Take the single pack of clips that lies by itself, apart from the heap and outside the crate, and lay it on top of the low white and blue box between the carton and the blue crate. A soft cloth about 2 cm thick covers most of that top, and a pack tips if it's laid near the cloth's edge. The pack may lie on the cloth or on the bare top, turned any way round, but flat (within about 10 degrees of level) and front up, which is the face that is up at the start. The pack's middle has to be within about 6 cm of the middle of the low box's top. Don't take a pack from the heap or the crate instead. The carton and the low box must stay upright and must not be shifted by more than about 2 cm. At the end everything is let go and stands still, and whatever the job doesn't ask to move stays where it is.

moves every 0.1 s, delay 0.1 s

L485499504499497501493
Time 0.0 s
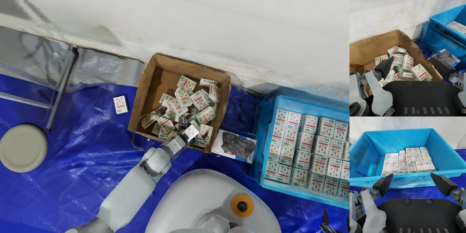C584 R670736177528557577594499467092e613645050 L533737273561559553565501424092e437646173

L471498508498495502493
L475498506498496502495
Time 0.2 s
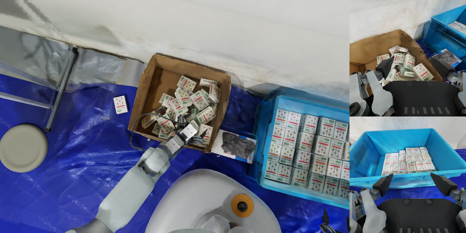C584 R670736177528557577594499467092e613645050 L528736275559560554567501426087e436645172

L474499506498496502500
L468499508498495502500
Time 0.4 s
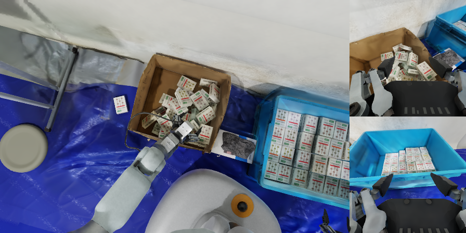C584 R670736177528557577594499467092e613645050 L525735276557561555569501427086e436643171

L463499510498494502500
L476500505498496502500
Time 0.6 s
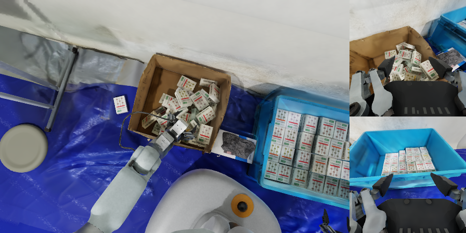C584 R670736177528557577594499467092e613645050 L518735278554563556571501430086e435641170

L476500505498496502500
L470498507498495502500
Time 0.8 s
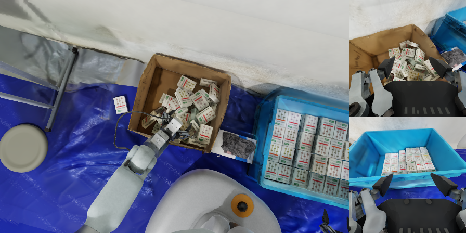C584 R670736177528557577594499467092e613645050 L513735280552564557573501432086e435640169

L463498509497494503500
L476500505498496502500
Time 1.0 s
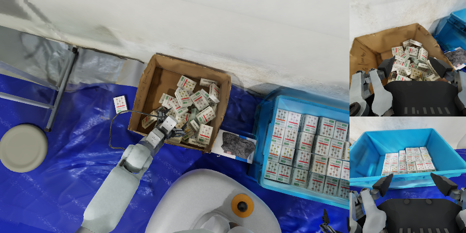C584 R670736177528557577594499467092e613645050 L507734281548566558576501435086e435638168

L477499506498496501500
L469499507497494501500
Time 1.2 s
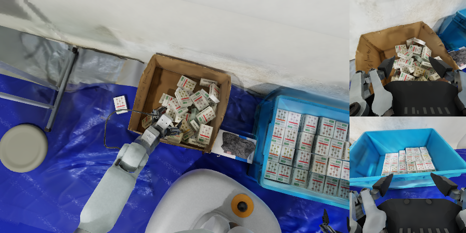C584 R670736177528557577594499467092e613645050 L502734283546567558578501437086e434637168

L462498510497493503500
L476500505498495502500
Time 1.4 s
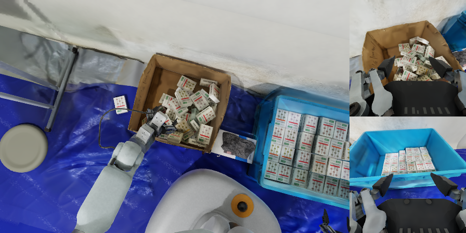C584 R670736177528557577594499467092e613645050 L495733285543569559581501441086e434636167

L477499505498495502500
L469499507496493502500
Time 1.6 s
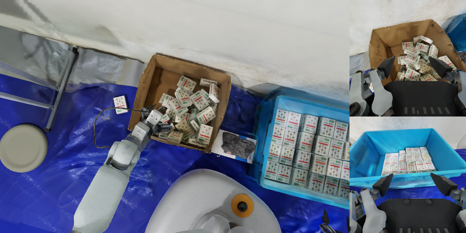C584 R670736177528557577594499467092e613645050 L491733286540570559583501444086e434635167

L462497510497492502500
L476499506498496502500
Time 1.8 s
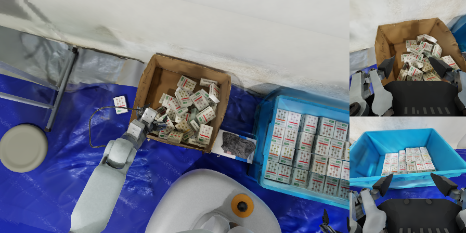C584 R670736177528557577594499467092e613645050 L484732288536572560585501448086e434634167

L476500505497495502500
L470499508496493501500
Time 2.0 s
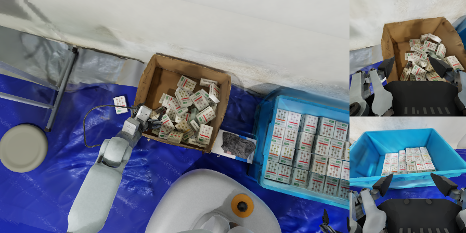C584 R670736177528557577594499467092e613645050 L479732289533573559587501451086e434634167

L462498511497492502500
L475499506498495502500
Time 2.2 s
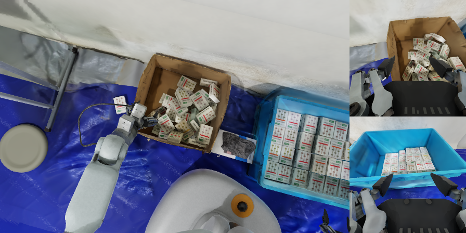C584 R670736177528557577594499467092e613645050 L473732291529575559590500456086e434634167

L476501505497495501500
L470502508496493501500
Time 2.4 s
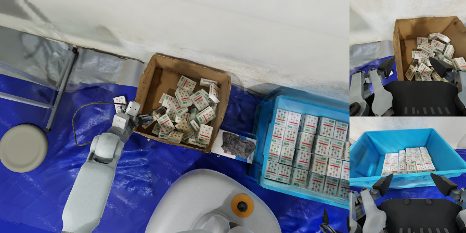C584 R670736177528557577594499467092e613645050 L468732292526576559591500459086e433633167

L462502511496492502500
L476501507498495502500e494490511
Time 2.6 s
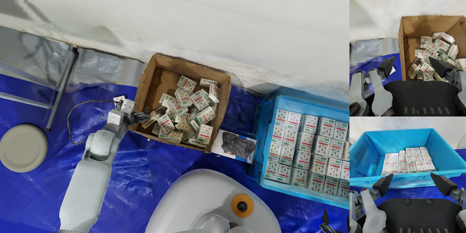C584 R670736177528557577594499467092e613645050 L462732294522579558593500464086e433633169

L476505507498495501500e494489514
L471510506496494501500
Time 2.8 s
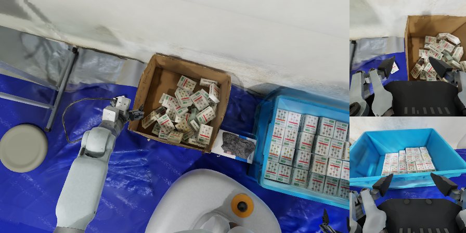C584 R670736177528557577594499467092e613645050 L457732296520579558595500467086e432632171

L462512508495492502500
L476506506497494501500
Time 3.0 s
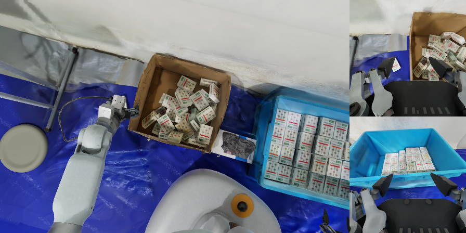C584 R670736177528557577594499467092e613645050 L451735297516581556596500472086e431631174

L478509506497493501500e496494516
L473516507495490501500e495494523
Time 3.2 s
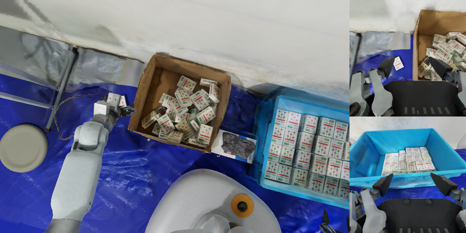C584 R670736177528557577594499467092e613645050 L446736298513582555597500476086e431631177

L478513504496493502500
L480515503495493501500
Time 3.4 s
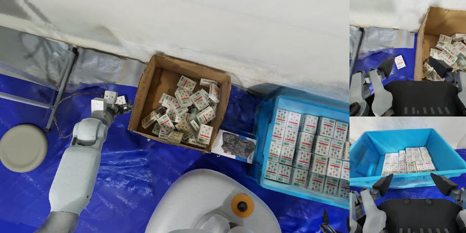C584 R670736177528557577594499467092e613645050 L441739300509584553598500483086e430630181

L479520505494490501500e498500524
L476524507494488501500e498499529
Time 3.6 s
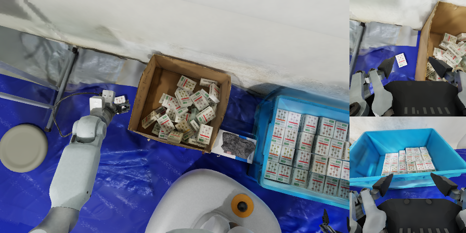C584 R670736177528557577594499467092e613645050 L436743301505587550600500491086e430631186

L478528504494489501500
L480531502494490501500
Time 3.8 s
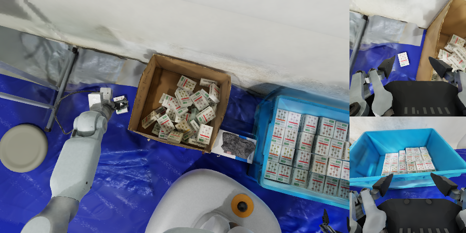C584 R670736177528557577594499467092e613645050 L433747302502588547600500497086e430631190

L483531502494490500500e503506530
L486531502494490500500e503503532
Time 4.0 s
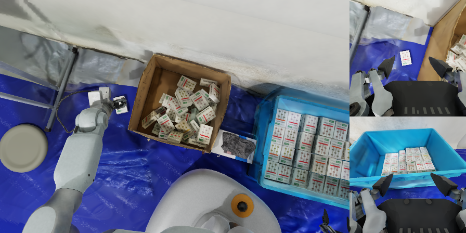C584 R670736177528557577594499467092e613645050 L430754302499590543600500504086e431634195

L486532502495491501500
L489534501495491500500
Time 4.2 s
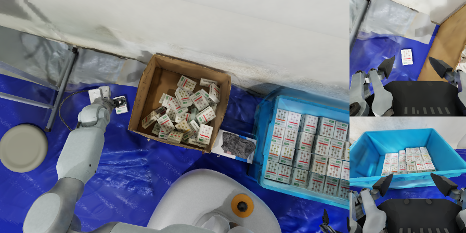C584 R670736177528557577594499467092e613645050 L428760303496592539599500511086e432635201

L491533500495492499500e509515524
L494518501498496500500e504502519
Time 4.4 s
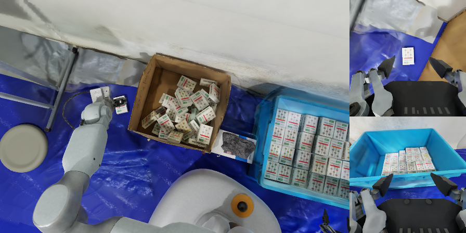C584 R670736177528557577594499467092e613645050 L427767303494593536598499517086e433639205

L494516500499498501500
L497520499
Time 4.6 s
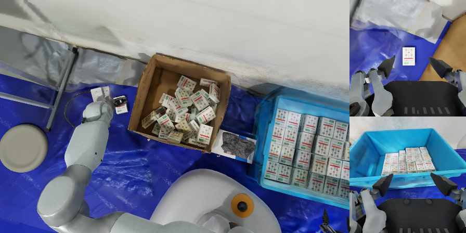C584 R670736177528557577594499467092e613645050 L426771304493594535598500520086e435640209

L497520499499498500500
L497513499e504504510
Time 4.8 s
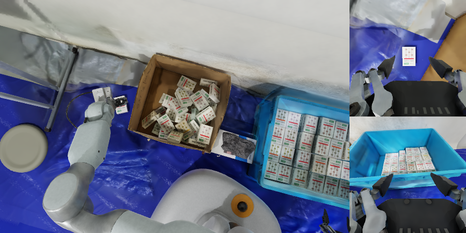C584 R670736177528557577594499467092e613645050 L426775304493594534598500521086e436643210

L498510500e503500510
L498509501
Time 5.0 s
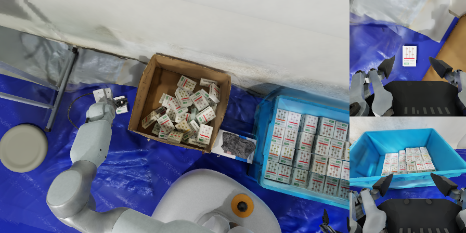C584 R670736177528557577594499467092e613645050 L425778303493594533598500522086e437644212

L498509500
L499509499
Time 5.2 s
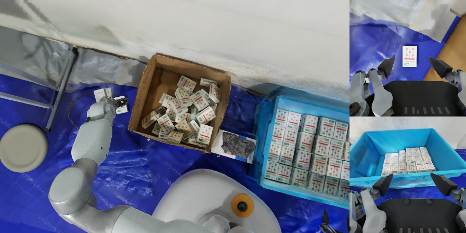C584 R670736177528557577594499467092e613645050 L425779304493594533598500522086e438645213

L499508499
L499508500
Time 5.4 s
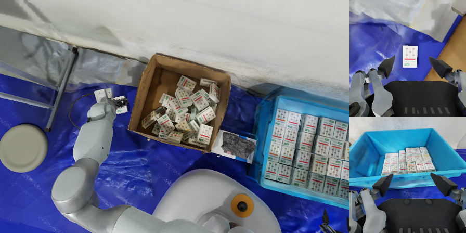C584 R670736177528557577594499467092e613645050 L425781303493594533598500522086e438647213

L499507500e503501507
L499506499e501499507
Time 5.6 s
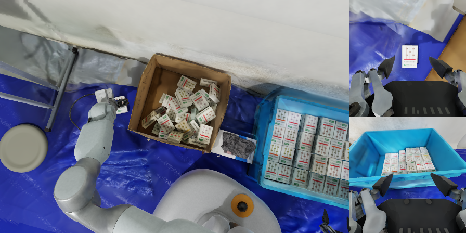C584 R670736177528557577594499467092e613645050 L425782303493594533598500522086e439648214

L498502500
hold
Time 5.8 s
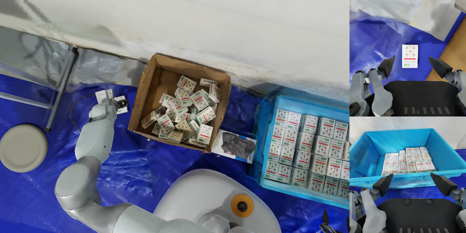C584 R670736177528557577594499467092e613645050 L425784303492594533598500522086e439647215

hold
hold
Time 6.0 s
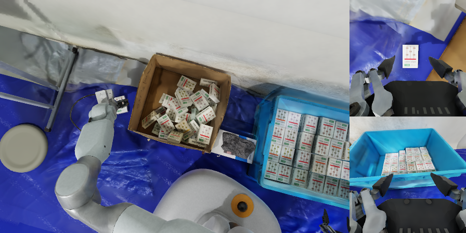C584 R670736177528557577594499467092e613645050 L425783303492594533598500522086e439648215

hold
L500513500
L500526500
L499521497
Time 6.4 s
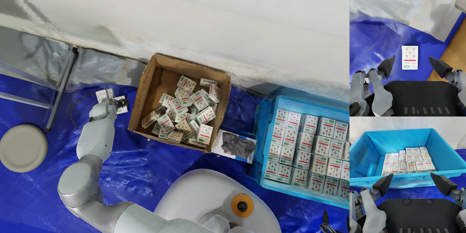C584 R670736177528557577594499467092e613645050 L426786304493594534598500521086e441650216

L496517498
L497518500
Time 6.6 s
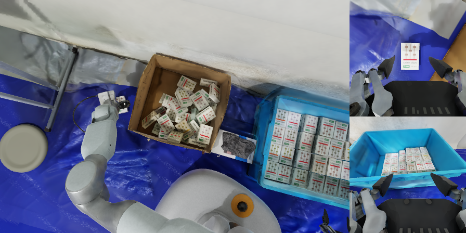C584 R670736177528557577594499467092e613645050 L425791304493594533598500521086e444654216

L499521497
L498513497
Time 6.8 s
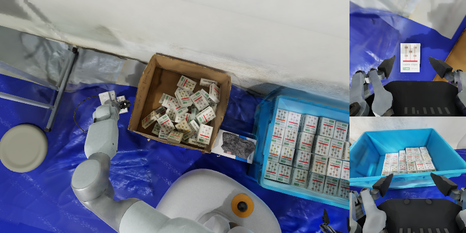C584 R670736177528557577594499467092e613645050 L426795304493594534598500521086e446657217

L498510499
L499511499
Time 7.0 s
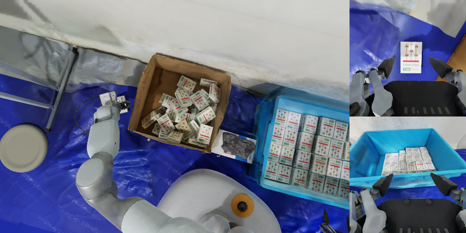C584 R670736177528557577594499467092e613645050 L425797304493594534598500522086e448660218

L500511498
L498509499
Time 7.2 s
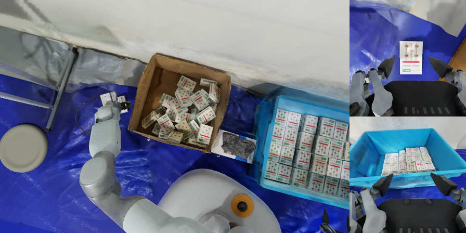C584 R670736177528557577594499467092e613645050 L425799303493594534598500522086e449661219

L499508499
L499508498
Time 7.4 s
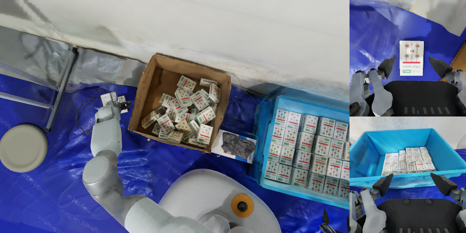C584 R670736177528557577594499467092e613645050 L425801304493594534598500522086e451663220

L499508498
L499506499
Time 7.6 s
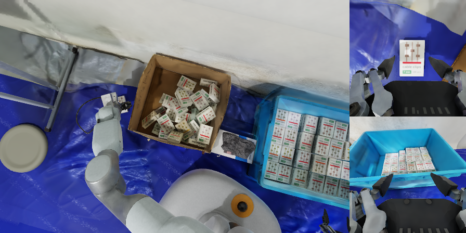C584 R670736177528557577594499467092e613645050 L425802304493594534598500522086e452664220

L500503499
L500502499
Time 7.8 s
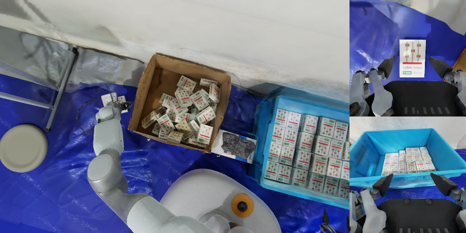C584 R670736177528557577594499467092e613645050 L425803304493594533598500522086e453665221

L501502499
L501501498
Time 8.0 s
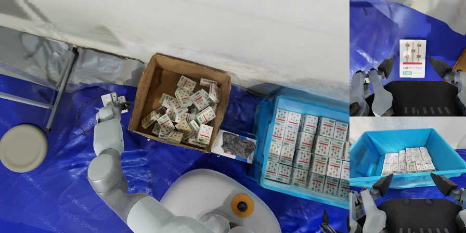C584 R670736177528557577594499467092e613645050 L425803304492594533598500522086e453665221

L501501498
hold
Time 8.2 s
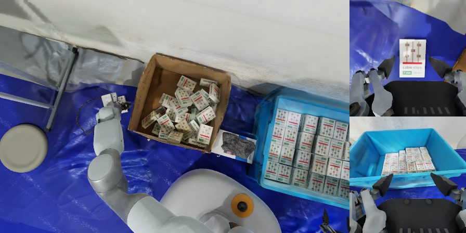C584 R670736177528557577594499467092e613645050 L425803303493594533598500522086e453665221

hold
hold
L500500500500500500460
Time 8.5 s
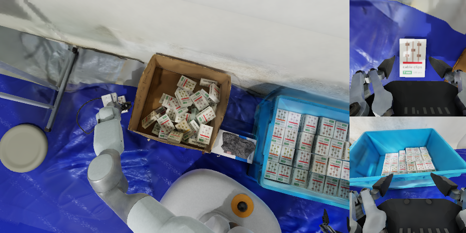C584 R670736177528557577594499467092e613645050 L425803303492594533598500522086e453665221

L500500500500500500460
L500500500500500500462
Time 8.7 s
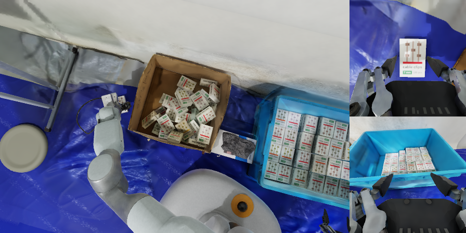C584 R670736177528557577594499467092e613645050 L425803303492594533598500522068e453665221

L500500500500500500480
L500500500500500500485
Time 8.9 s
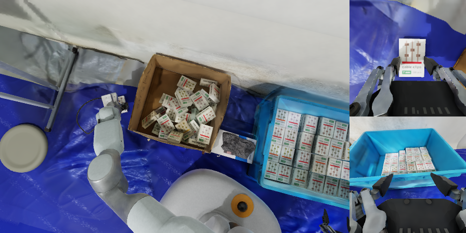C584 R670736177528557577594499467092e613645050 L425803303492594533598500522055e453665221

L500500500500500500485
L500500500500500500485
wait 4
L500486500
L500472500
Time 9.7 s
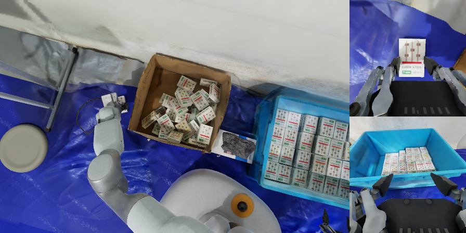C584 R670736177528557577594499467092e613645050 L425802303492594533598500522055e452664220

L501455503
L506447503
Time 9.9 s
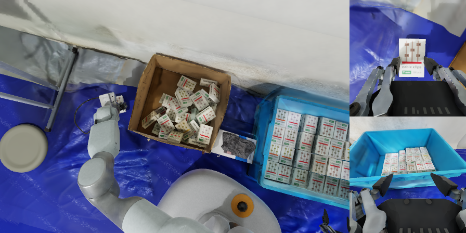C584 R670736177528557577594499467092e613645050 L423793303491594533597501523055e445655217

L507443502
L508442501500504499490
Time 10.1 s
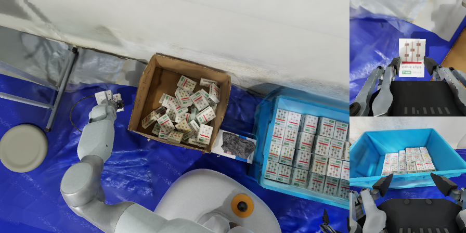C584 R670736177528557577594499467092e613645050 L423784303491594533597501523055e440648215

L509442500500506499490
L509442500500506500490
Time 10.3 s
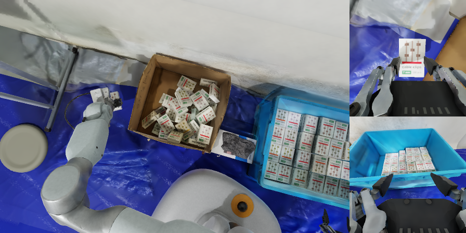C584 R670736177528557577594499467092e613645050 L424772303493594534598500521055e435635214

L517445496499506500490
L525448493499507499490e490462479
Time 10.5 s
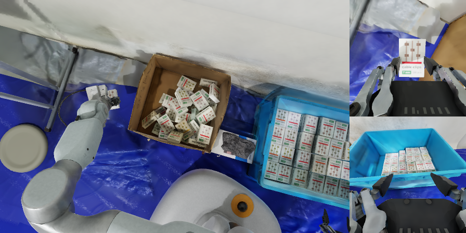C584 R670736177528557577594499467092e613645050 L425760303493594534598501518055e431624213

L533459492500507499490e493473478
L534470490500507500490
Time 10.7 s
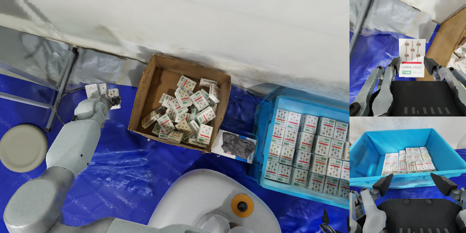C584 R670736177528557577594499467092e613645050 L429750301495594534599500513055e429617209

L537480489500508499490
L534486490500507499490
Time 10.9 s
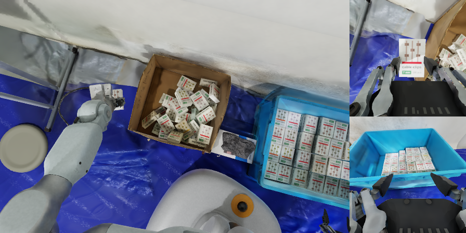C584 R670736177528557577594499467092e613645050 L438743299497594534600501507055e428614204

L534490489500507499490e500485499
L534491489500508500490e500483503
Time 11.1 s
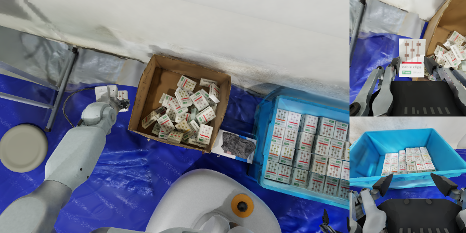C584 R670736177528557577594499467092e613645050 L442742297498594534600500504055e428613202

L535494488499508500490
L536494490500508499490
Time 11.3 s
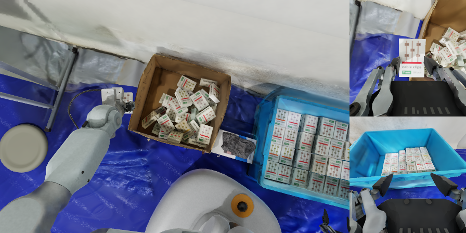C584 R670736177528557577594499467092e613645050 L449740295500594534600501498055e428610203

L534495489500508499490
L533496488500508500490
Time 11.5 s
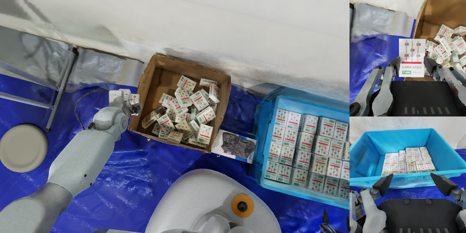C584 R670736177528557577594499467092e613645050 L455739292502594534600500493055e428609202

L534496489500509500490
L535497489500509500490
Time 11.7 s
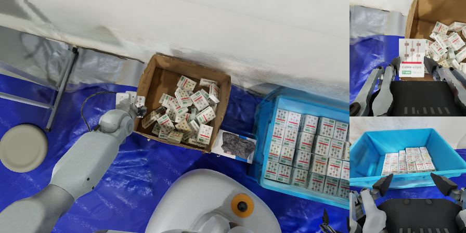C584 R670736177528557577594499467092e613645050 L462738290504594534599500487055e428608202

L534498488500509500490
L535498488499509499490
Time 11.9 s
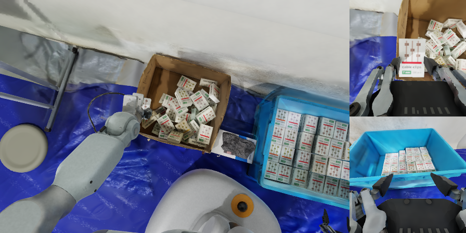C584 R670736177528557577594499467092e613645050 L468738288506594534598501481055e428608202

L534499487499509499490
L534499488500509500490
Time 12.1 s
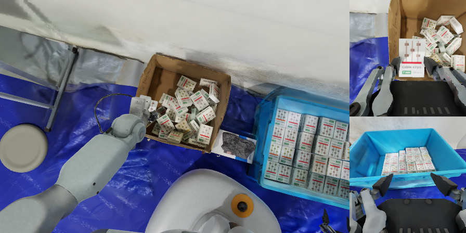C584 R670736177528557577594499467092e613645050 L475737286509594533597500475055e428608204

L534500487500509500490
L535500487499509500490
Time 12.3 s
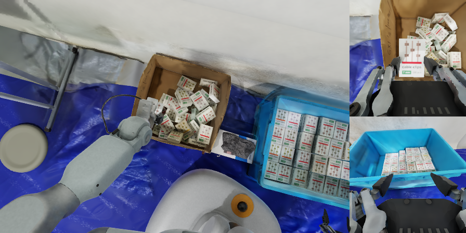C584 R670736177528557577594499467092e613645050 L481737283510594533595501469055e429608205

L534500488499509500490
L535500488500509499490
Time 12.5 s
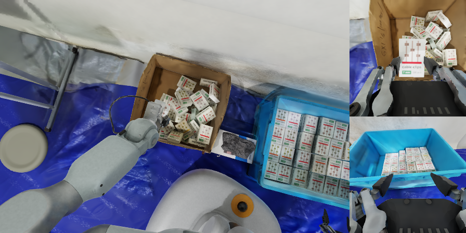C584 R670736177528557577594499467092e613645050 L488737281512594532593501463055e429608208

L534500487500509500490
L533500486499510500490
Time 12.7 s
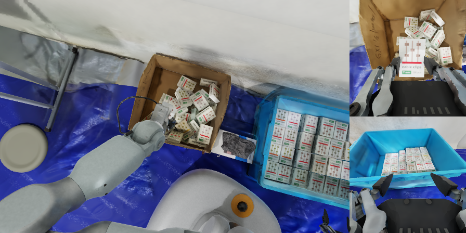C584 R670736177528557577594499467092e613645050 L496737278514594531590501456055e430608212

L534500487499510499490
L533501487499509500490
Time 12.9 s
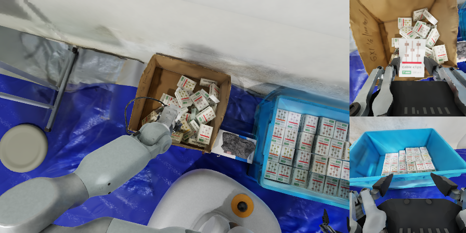C584 R670736177528557577594499467092e613645050 L501737277517594530587500451055e431608214

L534501487500509500490
L535500488500509499490
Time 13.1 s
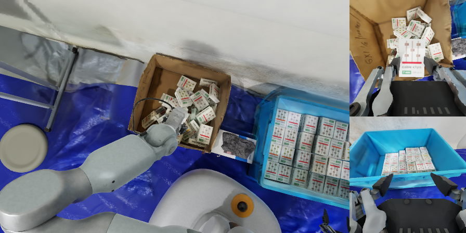C584 R670736177528557577594499467092e613645050 L508737274518594529584501446055e432609219

L533500487500509500490
L533499488500509500490
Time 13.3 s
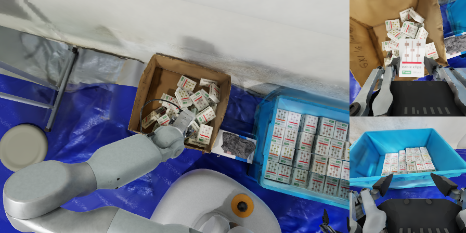C584 R670736177528557577594499467092e613645050 L516737271520594528580501439055e434609225

L534500487499509500490
L533500488500508500490
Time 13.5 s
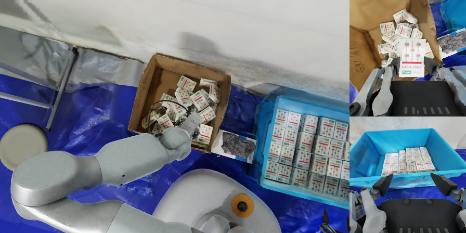C584 R670736177528557577594499467092e613645050 L521737269521594526577501436055e436610229

L533500488500508499490
L533500486499509499490
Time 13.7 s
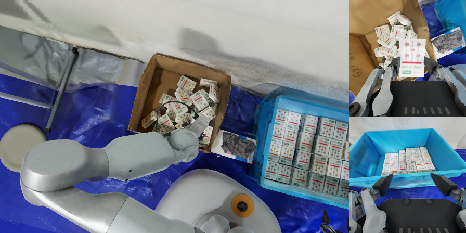C584 R670736177528557577594499467092e613645050 L528737267523594525573501431055e440610235

L533500488499509500490
L533500488500508500490
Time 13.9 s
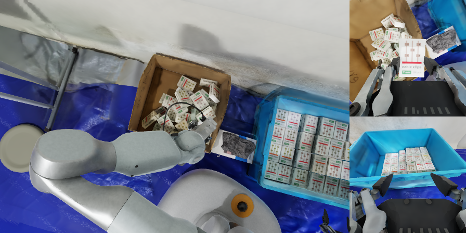C584 R670736177528557577594499467092e613645050 L534737265525594523568500427055e444611242

L533499488500507500490
L532500486499508500490
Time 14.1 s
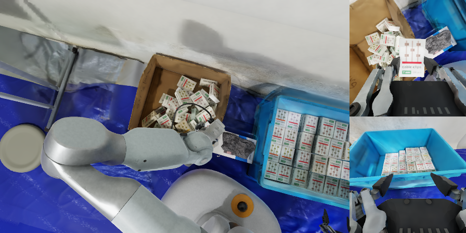C584 R670736177528557577594499467092e613645050 L541737263526594522564501423055e449611248

L532500488500508500490
L531500488500507500490e535499531
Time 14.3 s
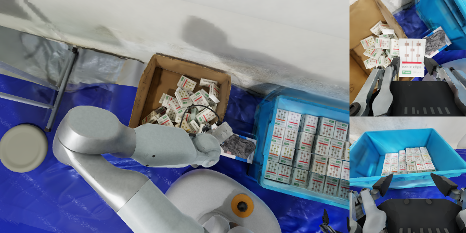C584 R670736177528557577594499467092e613645050 L548737260527594521560500420055e455612254

L532501487500507500490e538499530
L531502489500507500490
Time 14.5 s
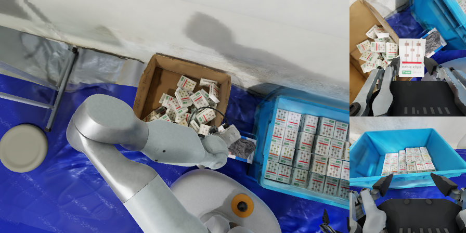C584 R670736177528557577594499467092e613645050 L554737257528594519556500417055e462612260

L531505489500506500490
L530508491500506500490
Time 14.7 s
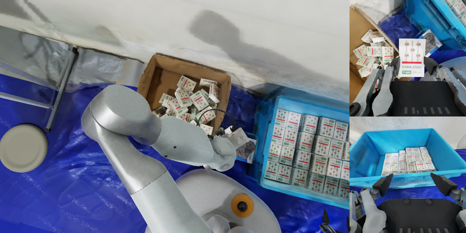C584 R670736177528557577594499467092e613645050 L561738255529594518552500415055e470613265

L528513491500506500490
L527517492500505500490e545507519
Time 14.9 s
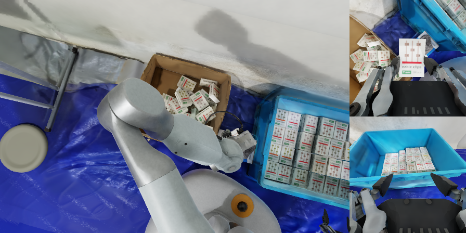C584 R670736177528557577594499467092e613645050 L567739252530594516548500412055e478614270

L523523493500505501490e546507517
L519526495500505501490
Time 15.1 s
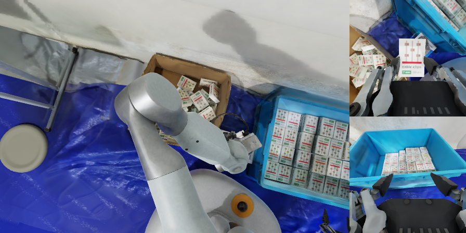C584 R670736177528557577594499467092e613645050 L573743250531594515545500411055e486616273

L514530496
L512531497
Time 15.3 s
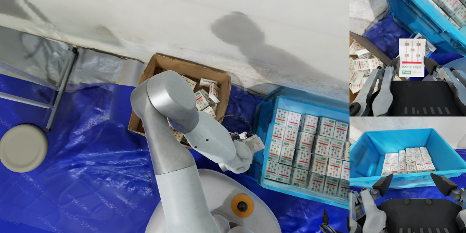C584 R670736177528557577594499467092e613645050 L576748249531594514542500409055e494619275

L507519499e529504505
L504517500e529499505
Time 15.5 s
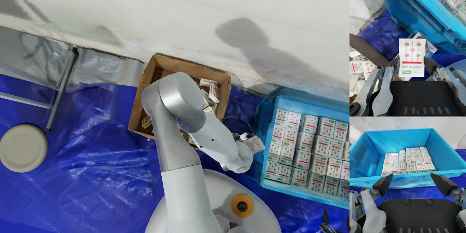C584 R670736177528557577594499467092e613645050 L579754248531594514542500409055e500622276

L504519501
L502521500
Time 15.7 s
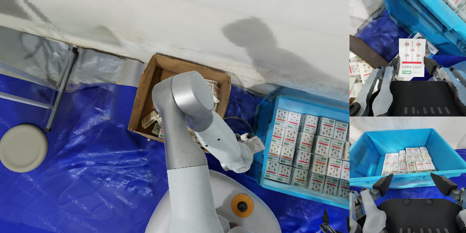C584 R670736177528557577594499467092e613645050 L580757248531594514542500409055e505622277

L501514499
L502511500e522498502
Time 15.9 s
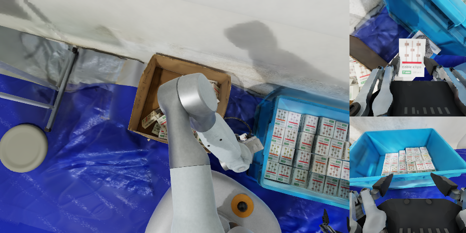C584 R670736177528557577594499467092e613645050 L580761248531594514542500409055e508624277

L503510500e526496502
L501509501
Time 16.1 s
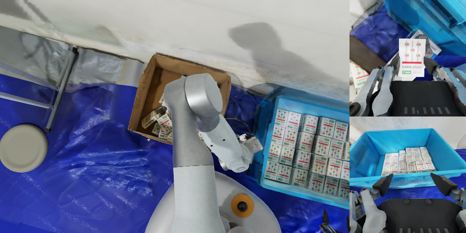C584 R670736177528557577594499467092e613645050 L581763248531594514542500409055e511624277

L500508501
L501508499
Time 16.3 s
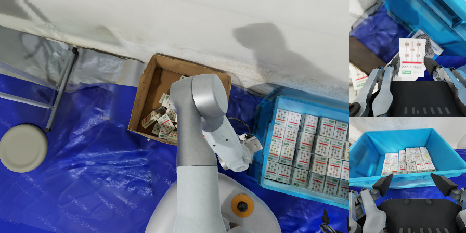C584 R670736177528557577594499467092e613645050 L581764248531594514542500409055e514624277

L502508499e519499500
L502508499e523497500
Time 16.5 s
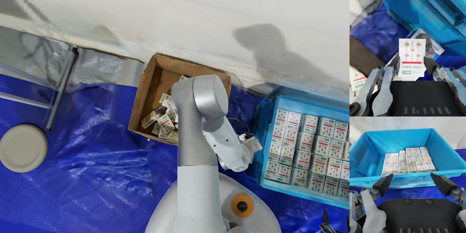C584 R670736177528557577594499467092e613645050 L581766248531594514542500409055e516625277

L501505501
L500503502
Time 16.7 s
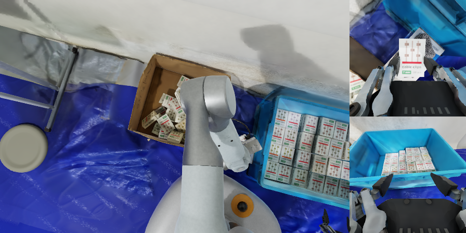C584 R670736177528557577594499467092e613645050 L581767247531594514542500409055e520624277

hold
hold
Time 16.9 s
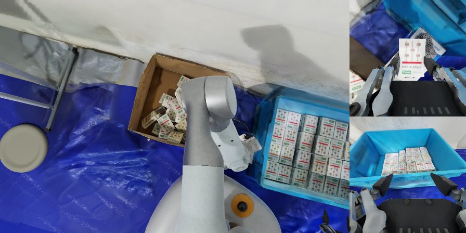C584 R670736177528557577594499467092e613645050 L581768248531594514542500409055e520624277

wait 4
L500503500
L499506500
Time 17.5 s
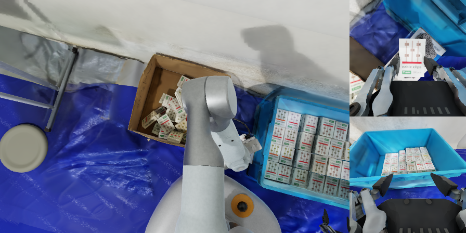C584 R670736177528557577594499467092e613645050 L581768248531594514542500409055e520625277

L500506500
L500506500e515499499
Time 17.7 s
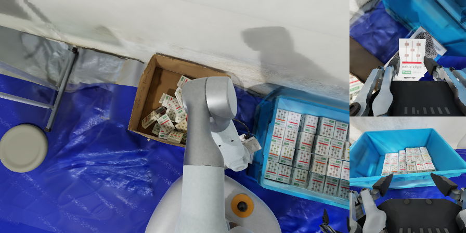C584 R670736177528557577594499467092e613645050 L581769248531594514542500409055e521625277

L501506500e519498499
L500505502
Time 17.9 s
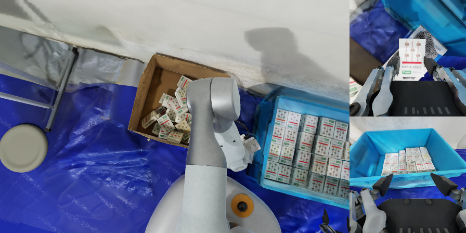C584 R670736177528557577594499467092e613645050 L581770247531594514542499409055e524625276

L499506503
L499507502
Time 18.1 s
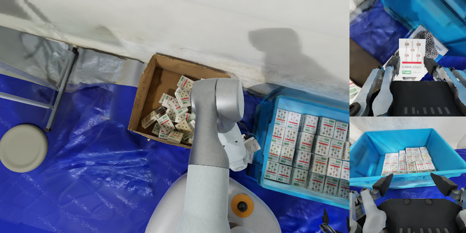C584 R670736177528557577594499467092e613645050 L581771247531594514542500409055e525625276

L500500500
L500500500
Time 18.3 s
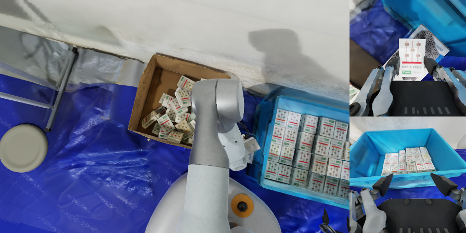C584 R670736177528557577594499467092e613645050 L582772247531594514542500409055e526626276

L500500500
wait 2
L499500500500500500524
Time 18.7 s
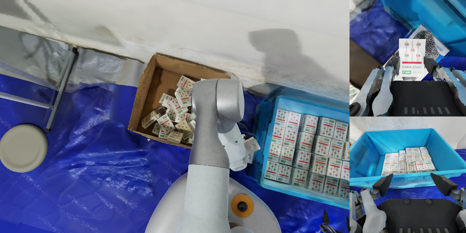C584 R670736177528557577594499467092e613645050 L582772247531594514542500409055e526626276

L499500500500500500524
L499500500500500500520
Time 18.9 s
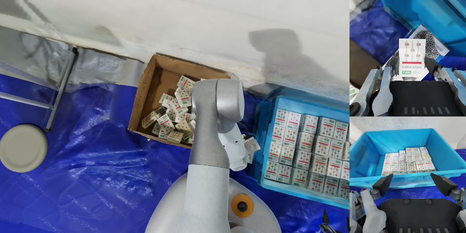C584 R670736177528557577594499467092e613645050 L582772247531594514542500409065e526626276

L499500500500500500508
hold
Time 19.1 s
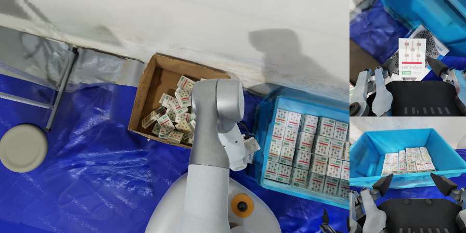C584 R670736177528557577594499467092e613645050 L582772247531594514542500409078e526626276

hold
hold
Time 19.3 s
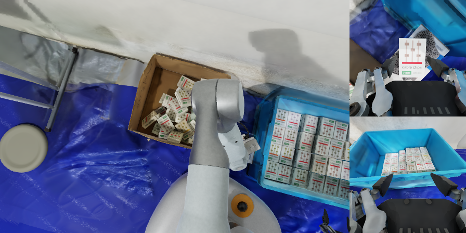C584 R670736177528557577594499467092e613645050 L581772247531594514542500409079e526626276

hold
L499488499
L499476499
L497465497
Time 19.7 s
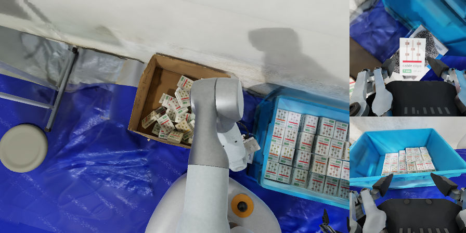C584 R670736177528557577594499467092e613645050 L581769248531594514542500409079e525623276

L492460495
L487460492
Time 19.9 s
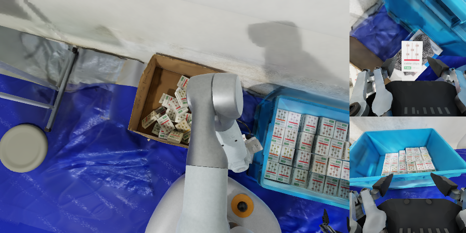C584 R670736177528557577594499467092e613645050 L580762248531594515542500409079e522618277

L485461490
L486467490
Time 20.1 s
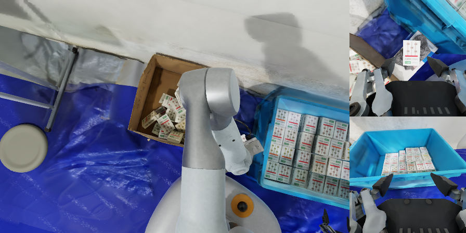C584 R670736177528557577594499467092e613645050 L577754246531594515542500409079e518611278

L489471491
L494484495
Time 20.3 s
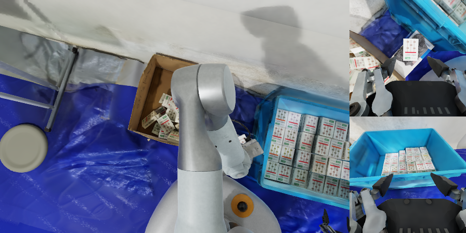C584 R670736177528557577594499467092e613645050 L574747245531594514542500409079e514607278

L499494497
hold
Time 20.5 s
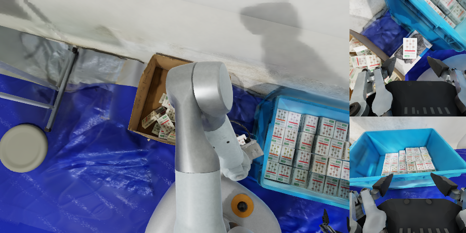C584 R670736177528557577594499467092e613645050 L574745244531594514542500409079e512604278

hold
hold
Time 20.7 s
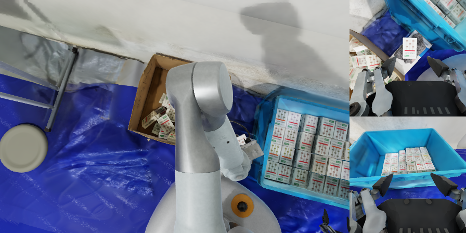C584 R670736177528557577594499467092e613645050 L573745244531594514542500409079e512604278

hold
hold
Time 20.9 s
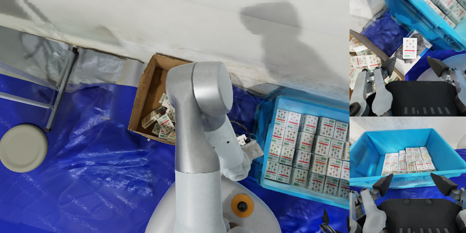C584 R670736177528557577594499467092e613645050 L574744244531594514542500409079e512604278

hold
hold
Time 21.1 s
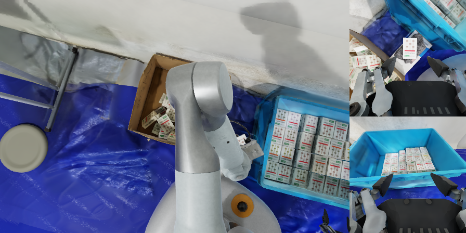C584 R670736177528557577594499467092e613645050 L574744244531594514542500409079e512604278

hold
hold
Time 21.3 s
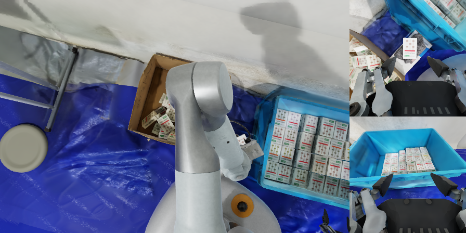C584 R670736177528557577594499467092e613645050 L574744244531594514542500409079e512604278

hold
hold
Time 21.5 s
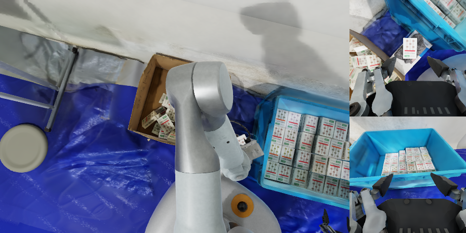C584 R670736177528557577594499467092e613645050 L574744244531594514542500409079e512604278

hold
hold
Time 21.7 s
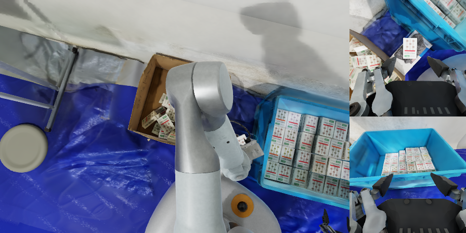C584 R670736177528557577594499467092e613645050 L574744244531594514542500409079e512604278

done
